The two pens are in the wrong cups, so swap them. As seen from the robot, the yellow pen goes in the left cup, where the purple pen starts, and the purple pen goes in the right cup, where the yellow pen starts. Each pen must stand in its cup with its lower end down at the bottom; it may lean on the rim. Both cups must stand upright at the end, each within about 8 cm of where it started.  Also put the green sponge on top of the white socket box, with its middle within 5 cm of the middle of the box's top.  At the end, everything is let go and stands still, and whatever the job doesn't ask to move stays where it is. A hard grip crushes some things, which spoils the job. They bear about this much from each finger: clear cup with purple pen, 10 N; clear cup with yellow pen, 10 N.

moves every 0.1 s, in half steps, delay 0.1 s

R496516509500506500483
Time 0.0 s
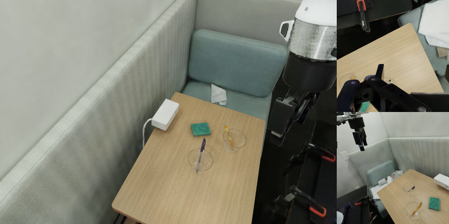C549 R564587318510597477424493436088e667487297

R492530521500510500483
R484554538501518498468
R480572550503524500479
R480572550501524498482
R481576553501526498476
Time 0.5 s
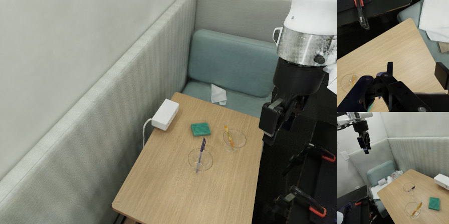C549 R562593322509597477420493441059e662486299

R478576556502528497486
R477578558504530498487
R476582559504530498500
R477584560504530498500
R477584560502530497500
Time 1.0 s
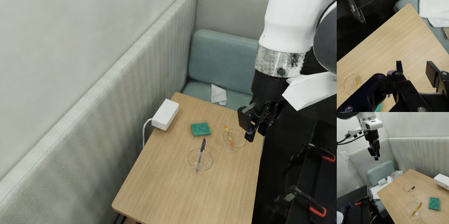C549 R558607331506597476411494454040e652486306

R479584562502530497500
R476584562502530497500
R473582563502530497500
R469580565502530497500
R468580566504530495500
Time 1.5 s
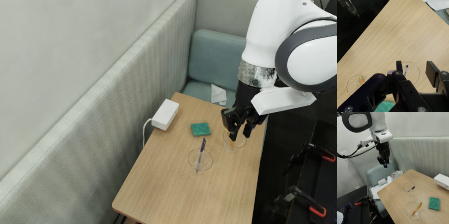C549 R555623341502597476405495471040e639488315

R468580566504530495500
R468582566504528495500
R467584565502528497500
R468584566502528497500
R468584566502530497500
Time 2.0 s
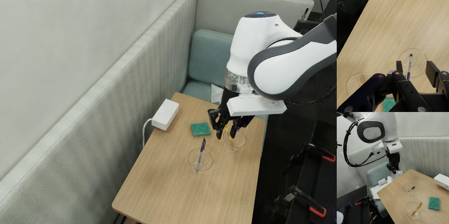C549 R550637352500597477401497488040e627493325

R468584566502530497500
R469584565502530497500
R474562548502522497500
R477556545501520498500
R477548540501518498500
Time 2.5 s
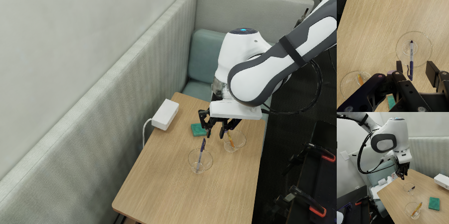C549 R547651361498598478400499503040e616501334

R479544539501518498500
R480542537501518498500
R483536532501516498500
R484532528500514500500
R487524525502512501500
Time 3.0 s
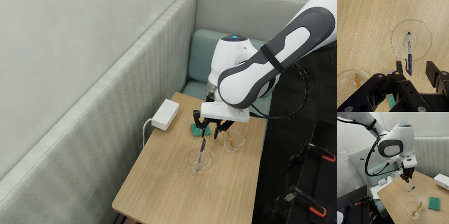C549 R544659366498598479401500511040e611507339

R489520522502512501500
R490518520500510500500
R490516517500510500500
R490518517500510500500
R492514514500510500500
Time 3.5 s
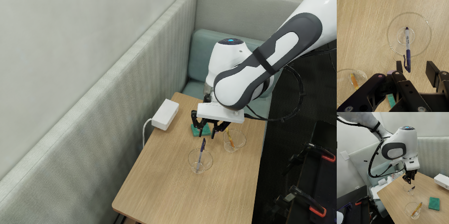C549 R543662369497598479401501515040e609510341

R493508512500508500500
R493504510502506501500
R494502508500506503500
R495500506
R496500505
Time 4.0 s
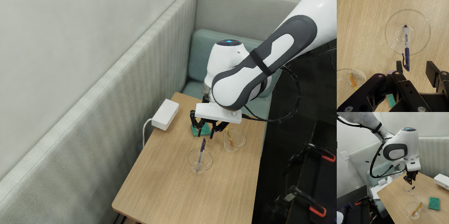C549 R542664370497598479401501517040e608511342

R498500503
hold
hold
hold
hold
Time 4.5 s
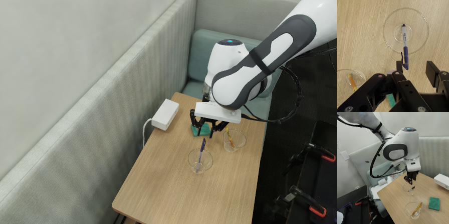C549 R542664371496598479402500519040e608511342

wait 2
R500514500
R501530498
R503556500500502500500
R504576501
R502576501498502499500
R499568502
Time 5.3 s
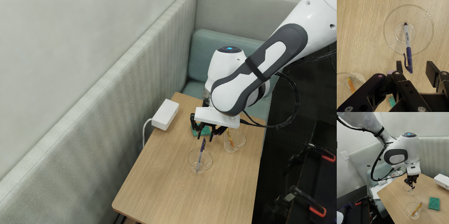C549 R543671371496598480402500521040e605515344

R495550504499500502500
R495536504
R495520504
R496508502
R496502502
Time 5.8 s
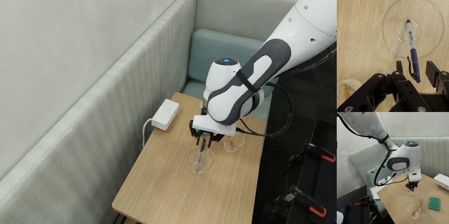C549 R543680371496598480403501523040e602521347

R496498502
R497498500500496500461
R499498502500496500461
R500500500500496500464
R501500498500498500475
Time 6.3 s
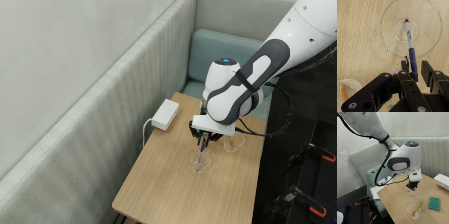C549 R543680371495598480403500523021e602522348

R501500498500498500485
R501500498500498500488
R501500498500500500488
R501500498500500500488
hold
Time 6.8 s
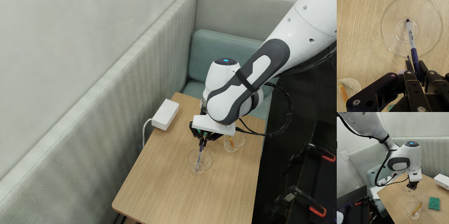C549 R543679371495598480402500521013e602521347

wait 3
R504486508
R506470519
R509432532
R512396544
R515356536
R517330525
R554342525506510495490
R593366529514518491490
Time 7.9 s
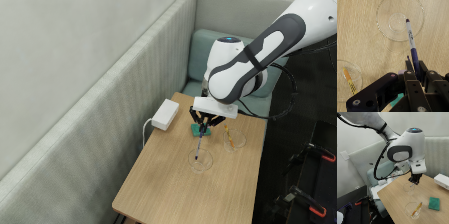C549 R541663379493598480403498522014e608513344

R622414531520526487490
R630450527522528484490
R621474528525530486490
R587486517520522490490
R578488518519522492490
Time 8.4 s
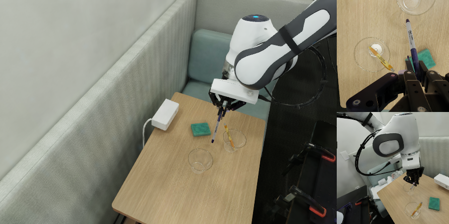C549 R559650386497600491407501536014e618501337

R579486524520524493490
R588484533524526491490
R572484524518520493490
R564482518516518495490
R556482515515518494490
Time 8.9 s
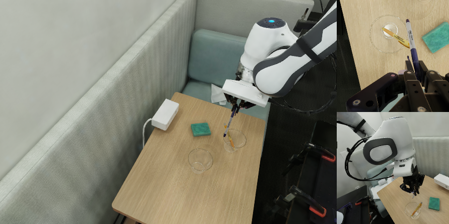C549 R572651392503600502412501547014e621499335

R554484515515518494490
R548484513514516495490
R540486510512512497490
R532486507511510498490
R525488503508508499490
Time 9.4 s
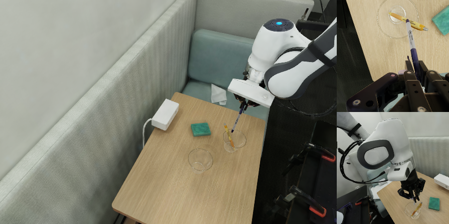C549 R581651396508599508416502555014e622498333

R519492502507508500490
R517496500507508500490
R518498503507506500490
R518500503506506499490
R513500502506504499490
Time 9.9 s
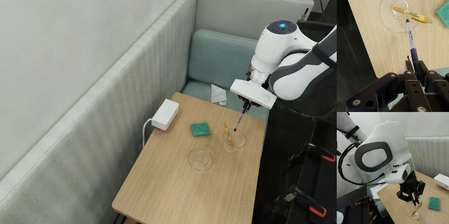C549 R584651397509599510419501558014e622497333

R509498502
R504498501
hold
hold
R503498502
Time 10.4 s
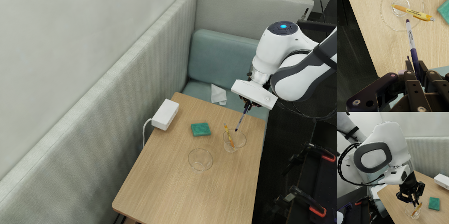C549 R585651397510599511419501559013e622497333

hold
hold
hold
hold
hold
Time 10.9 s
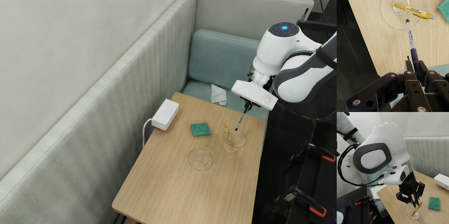C549 R586652397510599513420500559013e622498333

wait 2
R500514497
R500530497504500498490
R499556494505500496490
R498576493506500495490
R496584495506500492490
R497568500505500494490
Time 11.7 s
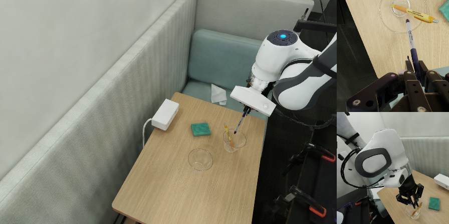C549 R586657396510598515420499559013e618500334

R494558505505500494490
R491548508
R490542510
R490538510
R491536508
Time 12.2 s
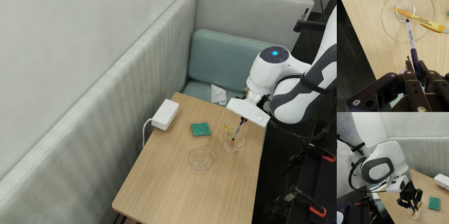C549 R585665394512598516420500559013e610506335

R491528508
R491528506
R489528504
R489530502
R487530500
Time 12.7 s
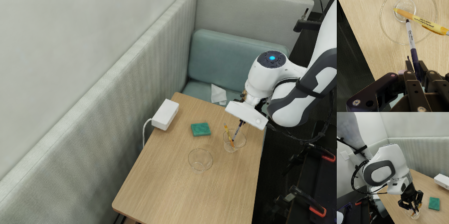C549 R585668394513598517419500559013e607508336

R489526502
R489522504
R491518506
R491514506
R492514504500502500527
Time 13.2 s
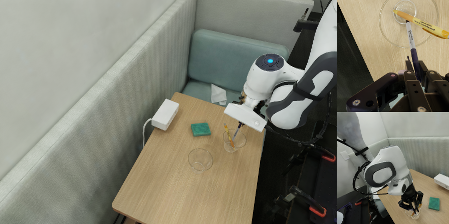C549 R585670394513598517419500559013e606510336

R492514504500502500527
R493514502500502500526
R496510502500500500516
R498506503500500500507
R499502502
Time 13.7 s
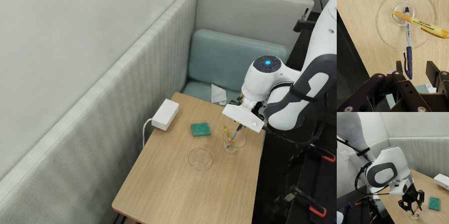C549 R584672394513598517420500559040e604511336

hold
hold
hold
hold
hold
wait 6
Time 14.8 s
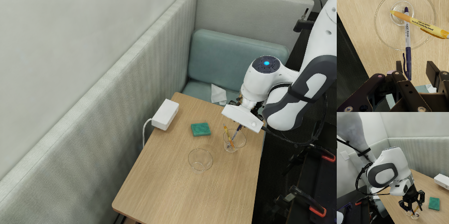C549 R584672394513598518420500559041e604512336

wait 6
R504498498
R504500498
hold
hold
hold
hold
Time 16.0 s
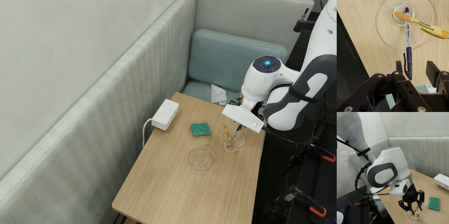C549 R584672394513598517419500559041e604511336

hold
R499482502499498502500
R499466502497494500500
R493462500495482504500
R491466496492470504500
R489476492488460503500
R487488490485454504500
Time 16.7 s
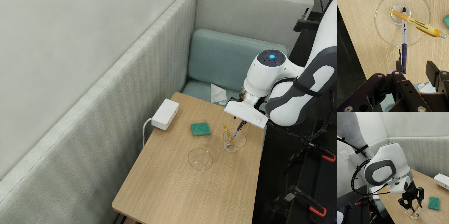C549 R582668394509598516414499551041e608508337

R486494495485450504500
R486498495485448504500
R485500496486446502500
R482502497484446501500
R480502497484446498500
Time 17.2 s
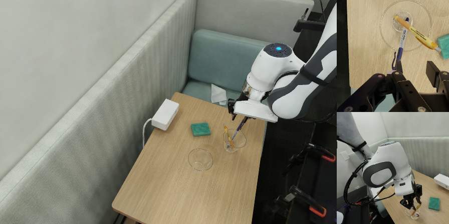C549 R579666393500600509402499522041e617506345

R478504499482446497500
R477504500484446495500
R478506499484448495500
R478510499483448492500
R477514498483448492500
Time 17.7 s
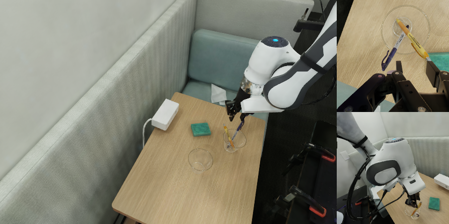C549 R576665392499600499401499488041e625506351

R476516499483448492500
R474520498482448491500
R476522499483448490500
R474522501483448490500
R474522501484450488500
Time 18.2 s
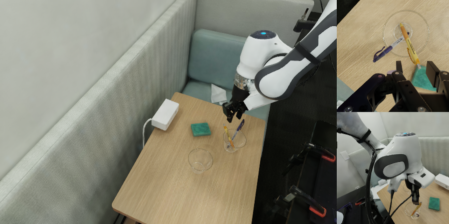C549 R573664391504599491411499455041e627507354

R476522502484452488500
R479522504488460489500
R482522507490468490500
R488522506493480492500
R492522507495488494500
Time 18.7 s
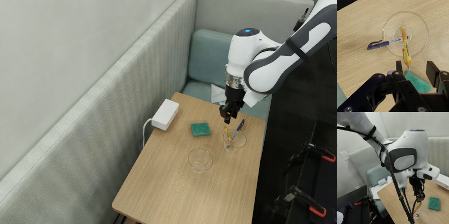C549 R570664390511598486426499433041e626510357

R495522506496494495500
R498520506499498494500
R496518505
R496518505
R496516505
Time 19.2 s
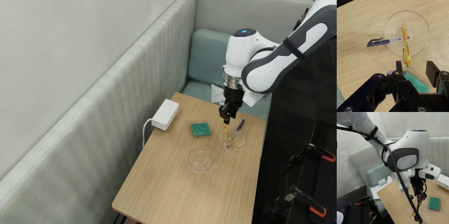C549 R570665391513598485429499430041e625511358

R495512504
R496508502
hold
hold
R501496498
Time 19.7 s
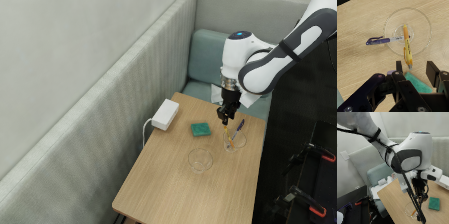C549 R569667392514598485428500431041e624513360

R502496497
R502496497
R504496498
R504496498
R504496498
R504496498
R504496498
R504508498
R504522498
R501546498500498500500
R500568500
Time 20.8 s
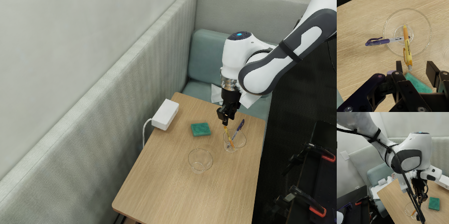C549 R569668391515598485428500430041e624514360

R494574501
R488572506500498503500
R483562510
R480552513
R482538514
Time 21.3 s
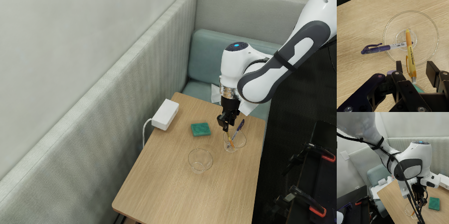C549 R571676390517597484429501429041e622519363

R483530512
R484522511
R486520512
R486518512504500505460
R487518510504500505460
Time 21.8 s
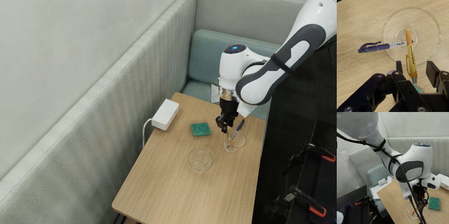C549 R571678390517597484429500429039e621521364

R490518507502500504464
R492514504500500503474
R495508504500500500484
R499506502500500500487
R501504498500500500487
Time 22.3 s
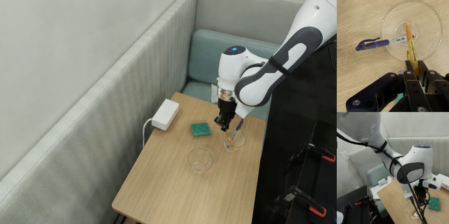C549 R569680391515598485429500429014e620522365

R503504500500500500487
R504504498
R504504498
R504504498
R504504498
R500488500500496500490
R499470502500494500490
R494434508500486500490
R489396512500480500490
R482356511500470500490
R480326507500464500490
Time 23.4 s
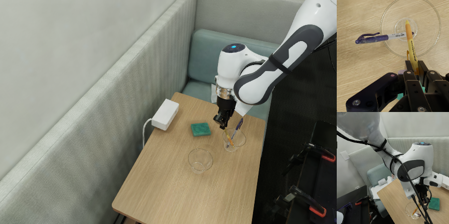C549 R566676393514598487433500426014e620520363

R490356500498472499490
R482390474498472499490
R472424447496468499490
R465446429496466499490
R457458421496464499490
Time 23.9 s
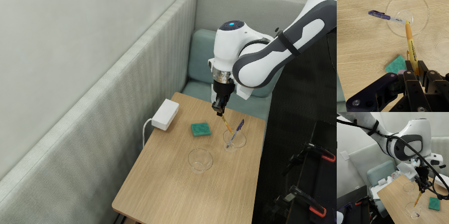C549 R559659393514599492447501415014e623511356

R454462421497462498490
R452464424500462497490
R472466447501470496490
R470468450501470496490
R463468450500468497490
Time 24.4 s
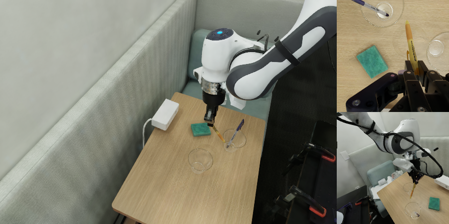C549 R548657379514599494464499407014e618511353

R450470443501464498490
R462472457500472497490
R457474453500472497490
R454478451500468497490
R445480447500466497490
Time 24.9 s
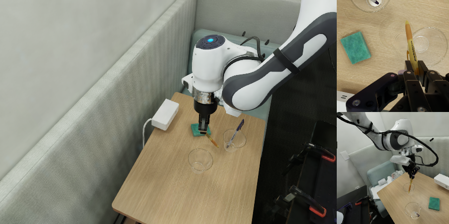C549 R539656370513599497480500402014e615511349

R458480456500472497490
R460482460500474497490
R467482468500476497490
R469482472500476497490
R472480474498478496490
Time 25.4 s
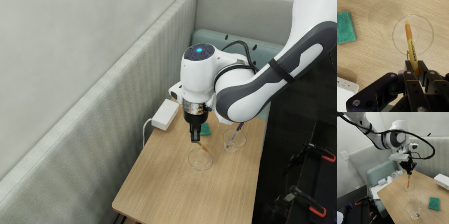C549 R530656361512599500494500400014e610513348

R477480478499482494490
R480480483499484494490
R487478490501488496490
R492482491500488497490
R493486492500488497490
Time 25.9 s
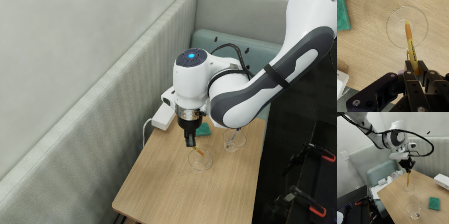C549 R526657357512599500501500400014e608515347

R493490492500486497490
R490492490500486497490
R490490493500488497490
R492486494500490497490
R496482499500492497490
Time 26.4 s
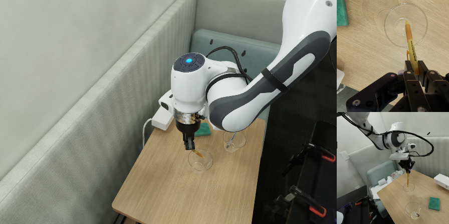C549 R525659355512599501505500400014e607516347

R496478502500494497490
R498478503500494497490
R499476502500494497490
R503478500500494497490
R504482498
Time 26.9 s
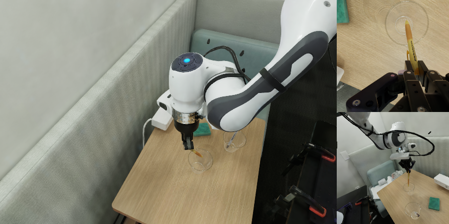C549 R524658356513599501508500400014e606516347

R506486499
R507488500
R507492500
R506494499
R507498498
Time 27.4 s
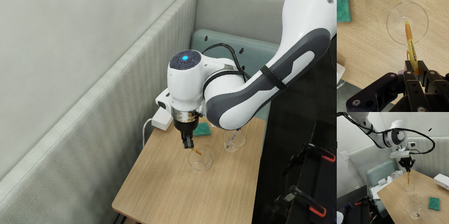C549 R524656356513599502510500400014e607516347

R506500495
R506502495
R504502495
hold
hold
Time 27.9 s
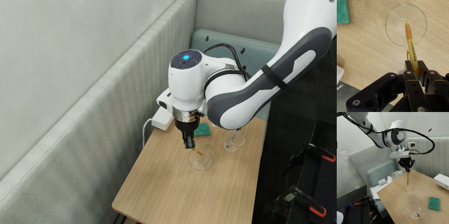C549 R525656355514599501509500400014e607515347

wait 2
R499518502
R502534501
R504562501
R505582504
R501592506
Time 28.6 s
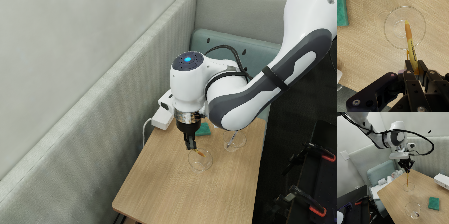C549 R526659355514599500509499400014e607516347

R495578504
R490568503
R486558505
R482552507506502502490
R481550508506502502490
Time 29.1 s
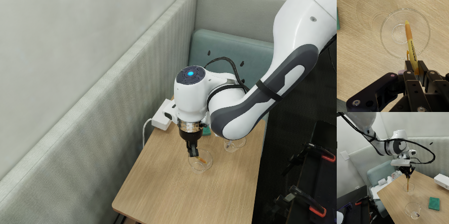C549 R529669355514599498509497400014e604521350

R481548508506502502490
R481542508506502502490
R481540508506502502490
R481540508506500502490
R481542508506500502490
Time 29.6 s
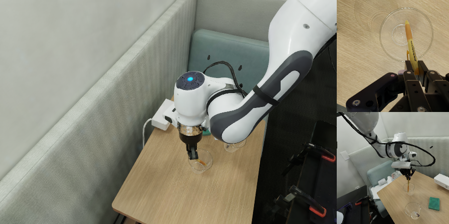C549 R530673355515599498509497400014e602523350

R481542508506500502490
R481538508506502502490
R481532508506502502490
R481528508506502502490
R482524507506500502490
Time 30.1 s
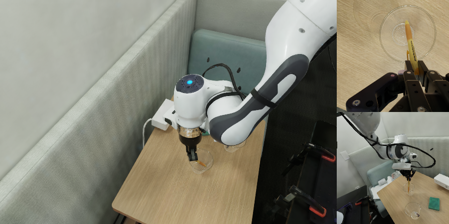C549 R530675355515599499509497400014e601525351

R482524507506500502526
R485522504504500501526
R489518502502502501526
R493510502502502501516
R498502503500500500506
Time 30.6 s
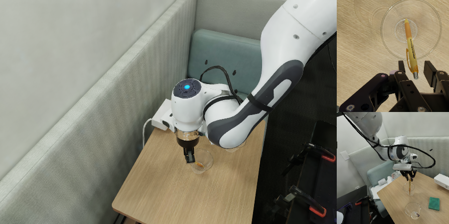C549 R527678355514599501509500400038e599527350

R500498503
R502494501
R504494501
R506496499
R506496499
R506496499
R506496499
R506496499
R506496499
R506496499
R506496499
R506496499
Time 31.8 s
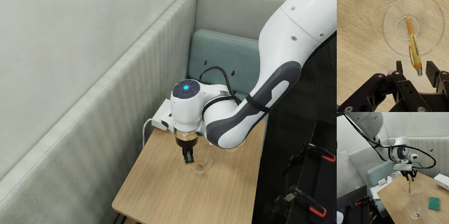C549 R527679356513599501509500400040e599528351

R506496499
R506496499
R504496498
R503496500
R501496498
hold
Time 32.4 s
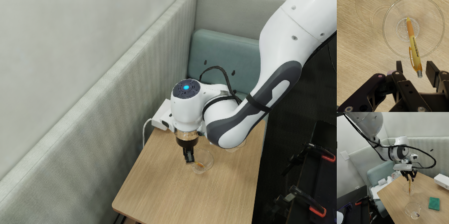C549 R527678356514599501509500400040e599528351

hold
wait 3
R500484500
R500466500
R500426500500500503518
R502394501499500504518
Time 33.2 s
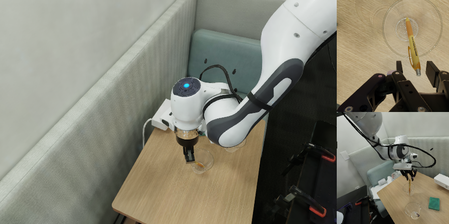C549 R527676356514599501509499400042e601526350

R516378529501498506532
R531376555501496506522
R544414578501496506515
R550452587501498506506
R548484586
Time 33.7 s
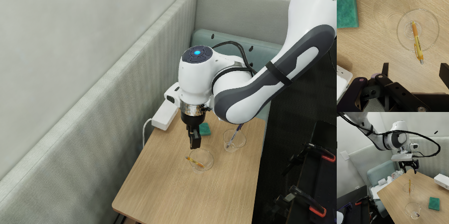C549 R530657364511599501511500401076e610514349

R530500560499498504500
R521504558498498506500
R517504565498496509500
R517502578499498512500
R511502566500498510500
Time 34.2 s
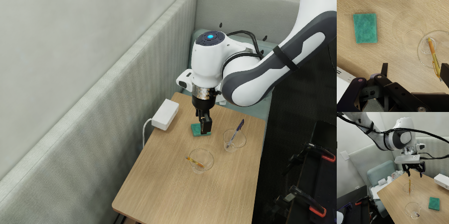C549 R538655377511599501512499401077e616512352

R512502571500498510500
R512502574500498510500
R514502585500498513500
R506502572502500511500
R505520574502500511500
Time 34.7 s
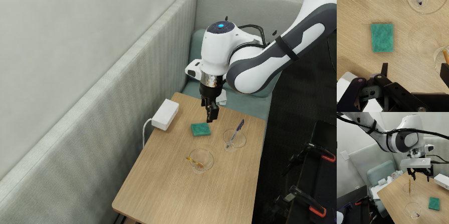C549 R545655390509600500514499401077e621512356

R502536571500498510500
R500552574499498512500
R491578558499498512500
R483600542499498512500
R475616527499498512500
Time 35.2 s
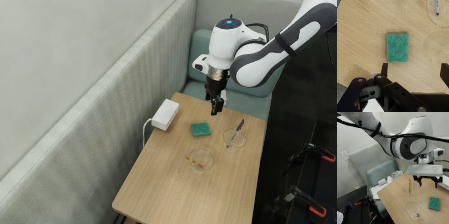C549 R551660401506600500514499401077e623515360

R470596520500498510500
R468592519504496508500
R469582522505496506500
R472576521505496506500
R473570520505498506500
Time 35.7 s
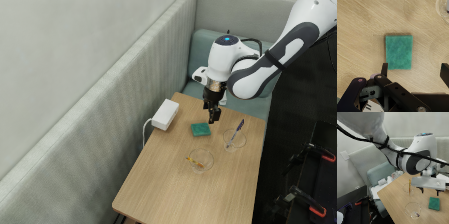C549 R551674401503600497515497401077e620524366

R474564521505498506500
R476552519506498505500
R476546519506498505500
R477542518506498505500
R477540518506498505500
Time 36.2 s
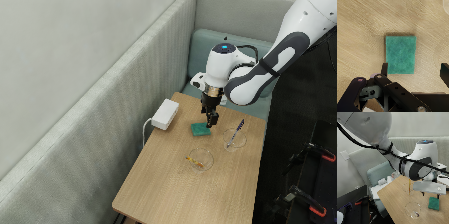C549 R550681402503600497516497401077e617529368

R480542517506500505500
R480544517506500505500
R480542517506500505500
R481536516506500505500
R479530514506500505500
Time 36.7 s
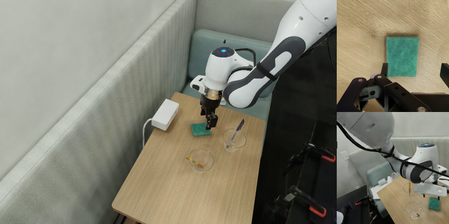C549 R550684402502600497516497401077e616532369

R479526514506500505500
R481524516506500505500
R481522516506500505500
R484522511
R488516506
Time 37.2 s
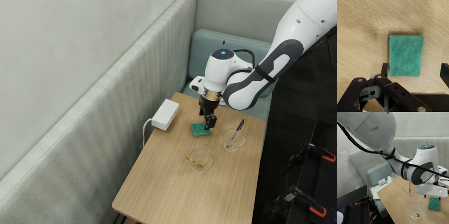C549 R549686403501600499517499401077e615534370

R492510504
R498502503
R500496503
R503494502
R503494500
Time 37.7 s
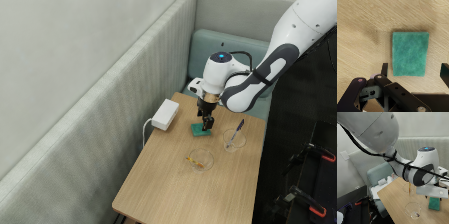C549 R547689404500600500516500401077e614536370

R504496498
R504496498
R504496498
R504496498
R504496498
R504496498
R504508498
R504522498
R506544499498498499500
R504564498
R498570499
R490568503500496503500
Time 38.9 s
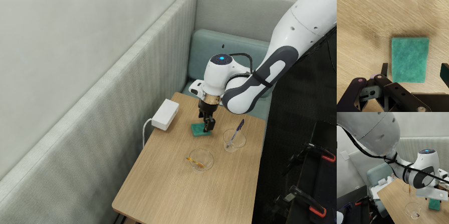C549 R549692404501600499516499401077e614538371

R486560505
R485552506
R484538508
R487528508
R487520508
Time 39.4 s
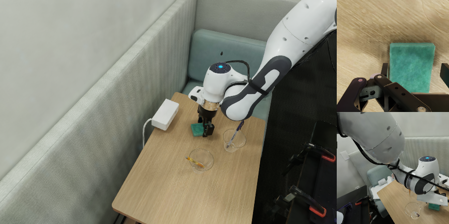C549 R549700403500600499517499401077e612544372

R488516506
R489514504502496501460
R489514504500496500460
R490514503500498500460
R493512502500498500460
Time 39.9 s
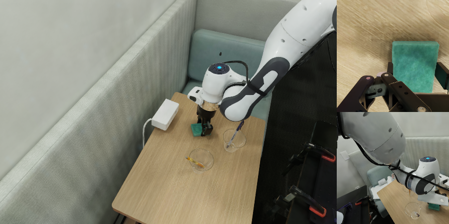C549 R548701404500600500517500401058e612545372

R499508502500498500460
R500504500500498500460
R502502501500498500460
R502502501500500500460
hold
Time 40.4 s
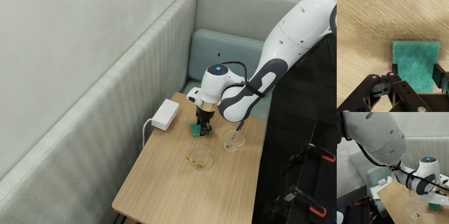C549 R548701404500600500518500402052e611546372

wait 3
R502484501
R503468500
R503428500
R503390500
R494352498
R493328490
R504360481495500494490
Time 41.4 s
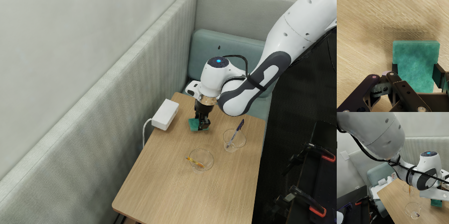C549 R544692408498600502518502402052e612541371

R489396482495500494490
R470432483495500494490
R447454488494500495490
R430468497494500495490
R414476506494500495490
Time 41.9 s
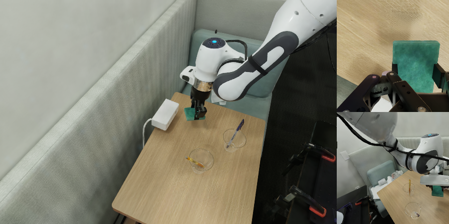C549 R537677409499600502518502402052e613533368

R406486510495500496490
R428494506494500498490
R426498505494502498490
R426498510494502498490
R422494512494502498490
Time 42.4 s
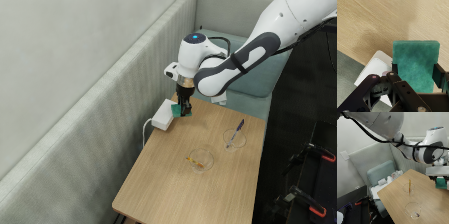C549 R522676411499600503519503402052e607540366

R430492507494502498490
R439496505494502498490
R449500505494502498490
R458500503492500497490
R463500503492500497490
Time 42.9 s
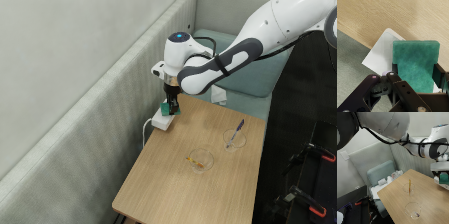C549 R511677414499600503518503402052e602549365

R470498500494502498490
R477494498493502500490
R486496495493502500490
R492498494494502498490
R496502492494502498490
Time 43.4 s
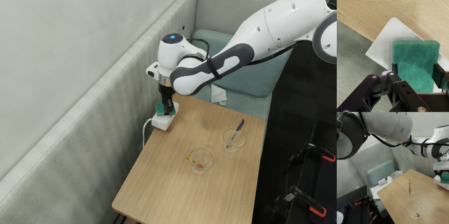C549 R506679415499600503519503402052e599555364

R497502490494502498490
R500498490494500498490
R500494490494500498490
R500494490494502498490
R500494490494502498490
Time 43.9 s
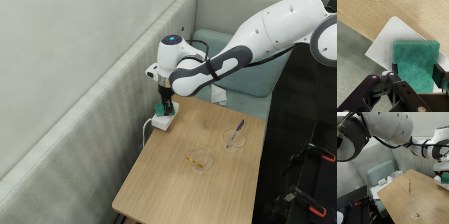C549 R506680415499600502519503402052e599557364

R500494490494502498490
R500494490494502498490
R500494490494502498490
R500496490
R500496493
R501496496
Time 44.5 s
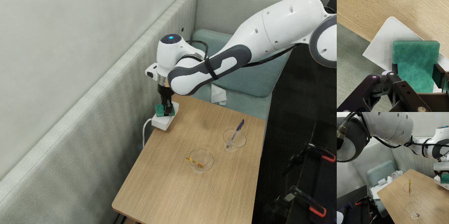C549 R506680414500600500518500402052e598558364

R500496500
R502496501
R502496501
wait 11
R503498500500498500537
R503498500500498500537
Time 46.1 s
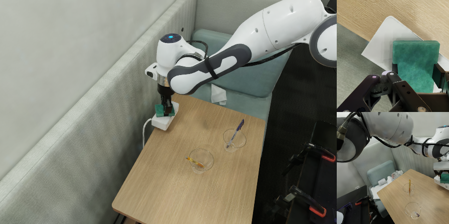C549 R506680414500600499518499402052e599558364

R501498498500500500537
R501498498500500500528
R501498498500500500518
R501498498500500500509
hold
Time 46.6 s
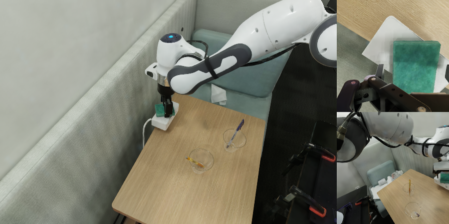C549 R506680414500600499518499402088e599557364

hold
hold
hold
hold
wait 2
R500488500
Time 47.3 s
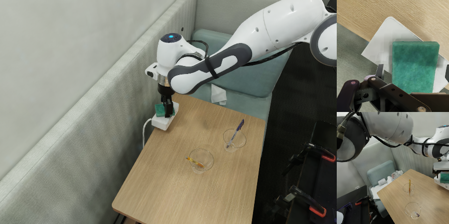C549 R506680414500600499518499402089e599556364

R499476502
R501448498
R505424496
R517410490
R531404485
R538420483
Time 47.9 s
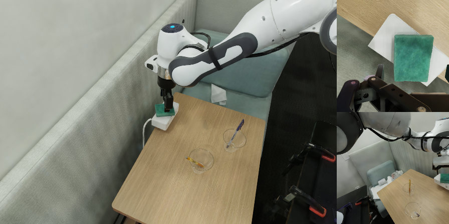C549 R505669414499600500519500402089e601550364

R539436481
R530464483
R520484487
R510496490
R502502494
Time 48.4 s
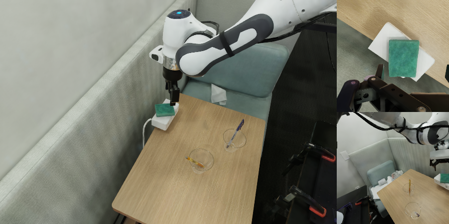C549 R511660412500600500519500402089e605538364

hold
R496498499
R494498501
R494498501
R496498502
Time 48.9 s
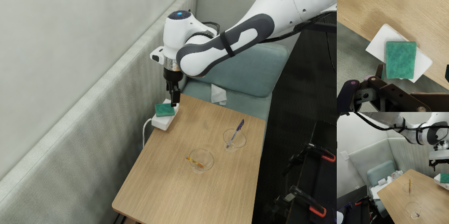C549 R511660412500600499519499402089e605538364

R496498502
R496500502
R496500502
R496500502
R496500502
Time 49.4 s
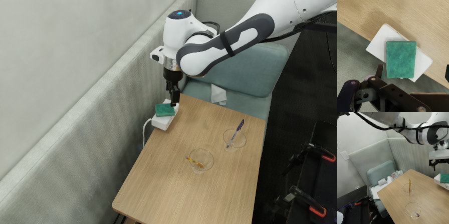C549 R511660412500600499518499402089e605538363

R496500502
R496500502
hold
hold
hold
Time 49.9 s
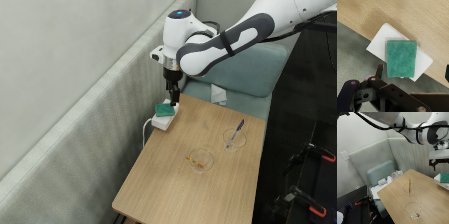C549 R511659412500600499518499402089e605538363

hold
hold
hold
hold
hold
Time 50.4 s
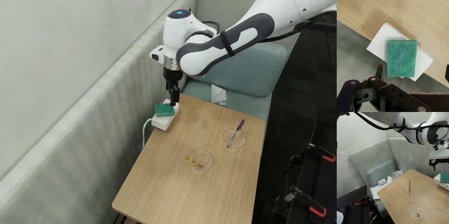C549 R511659412500600499518499402089e605538363

done
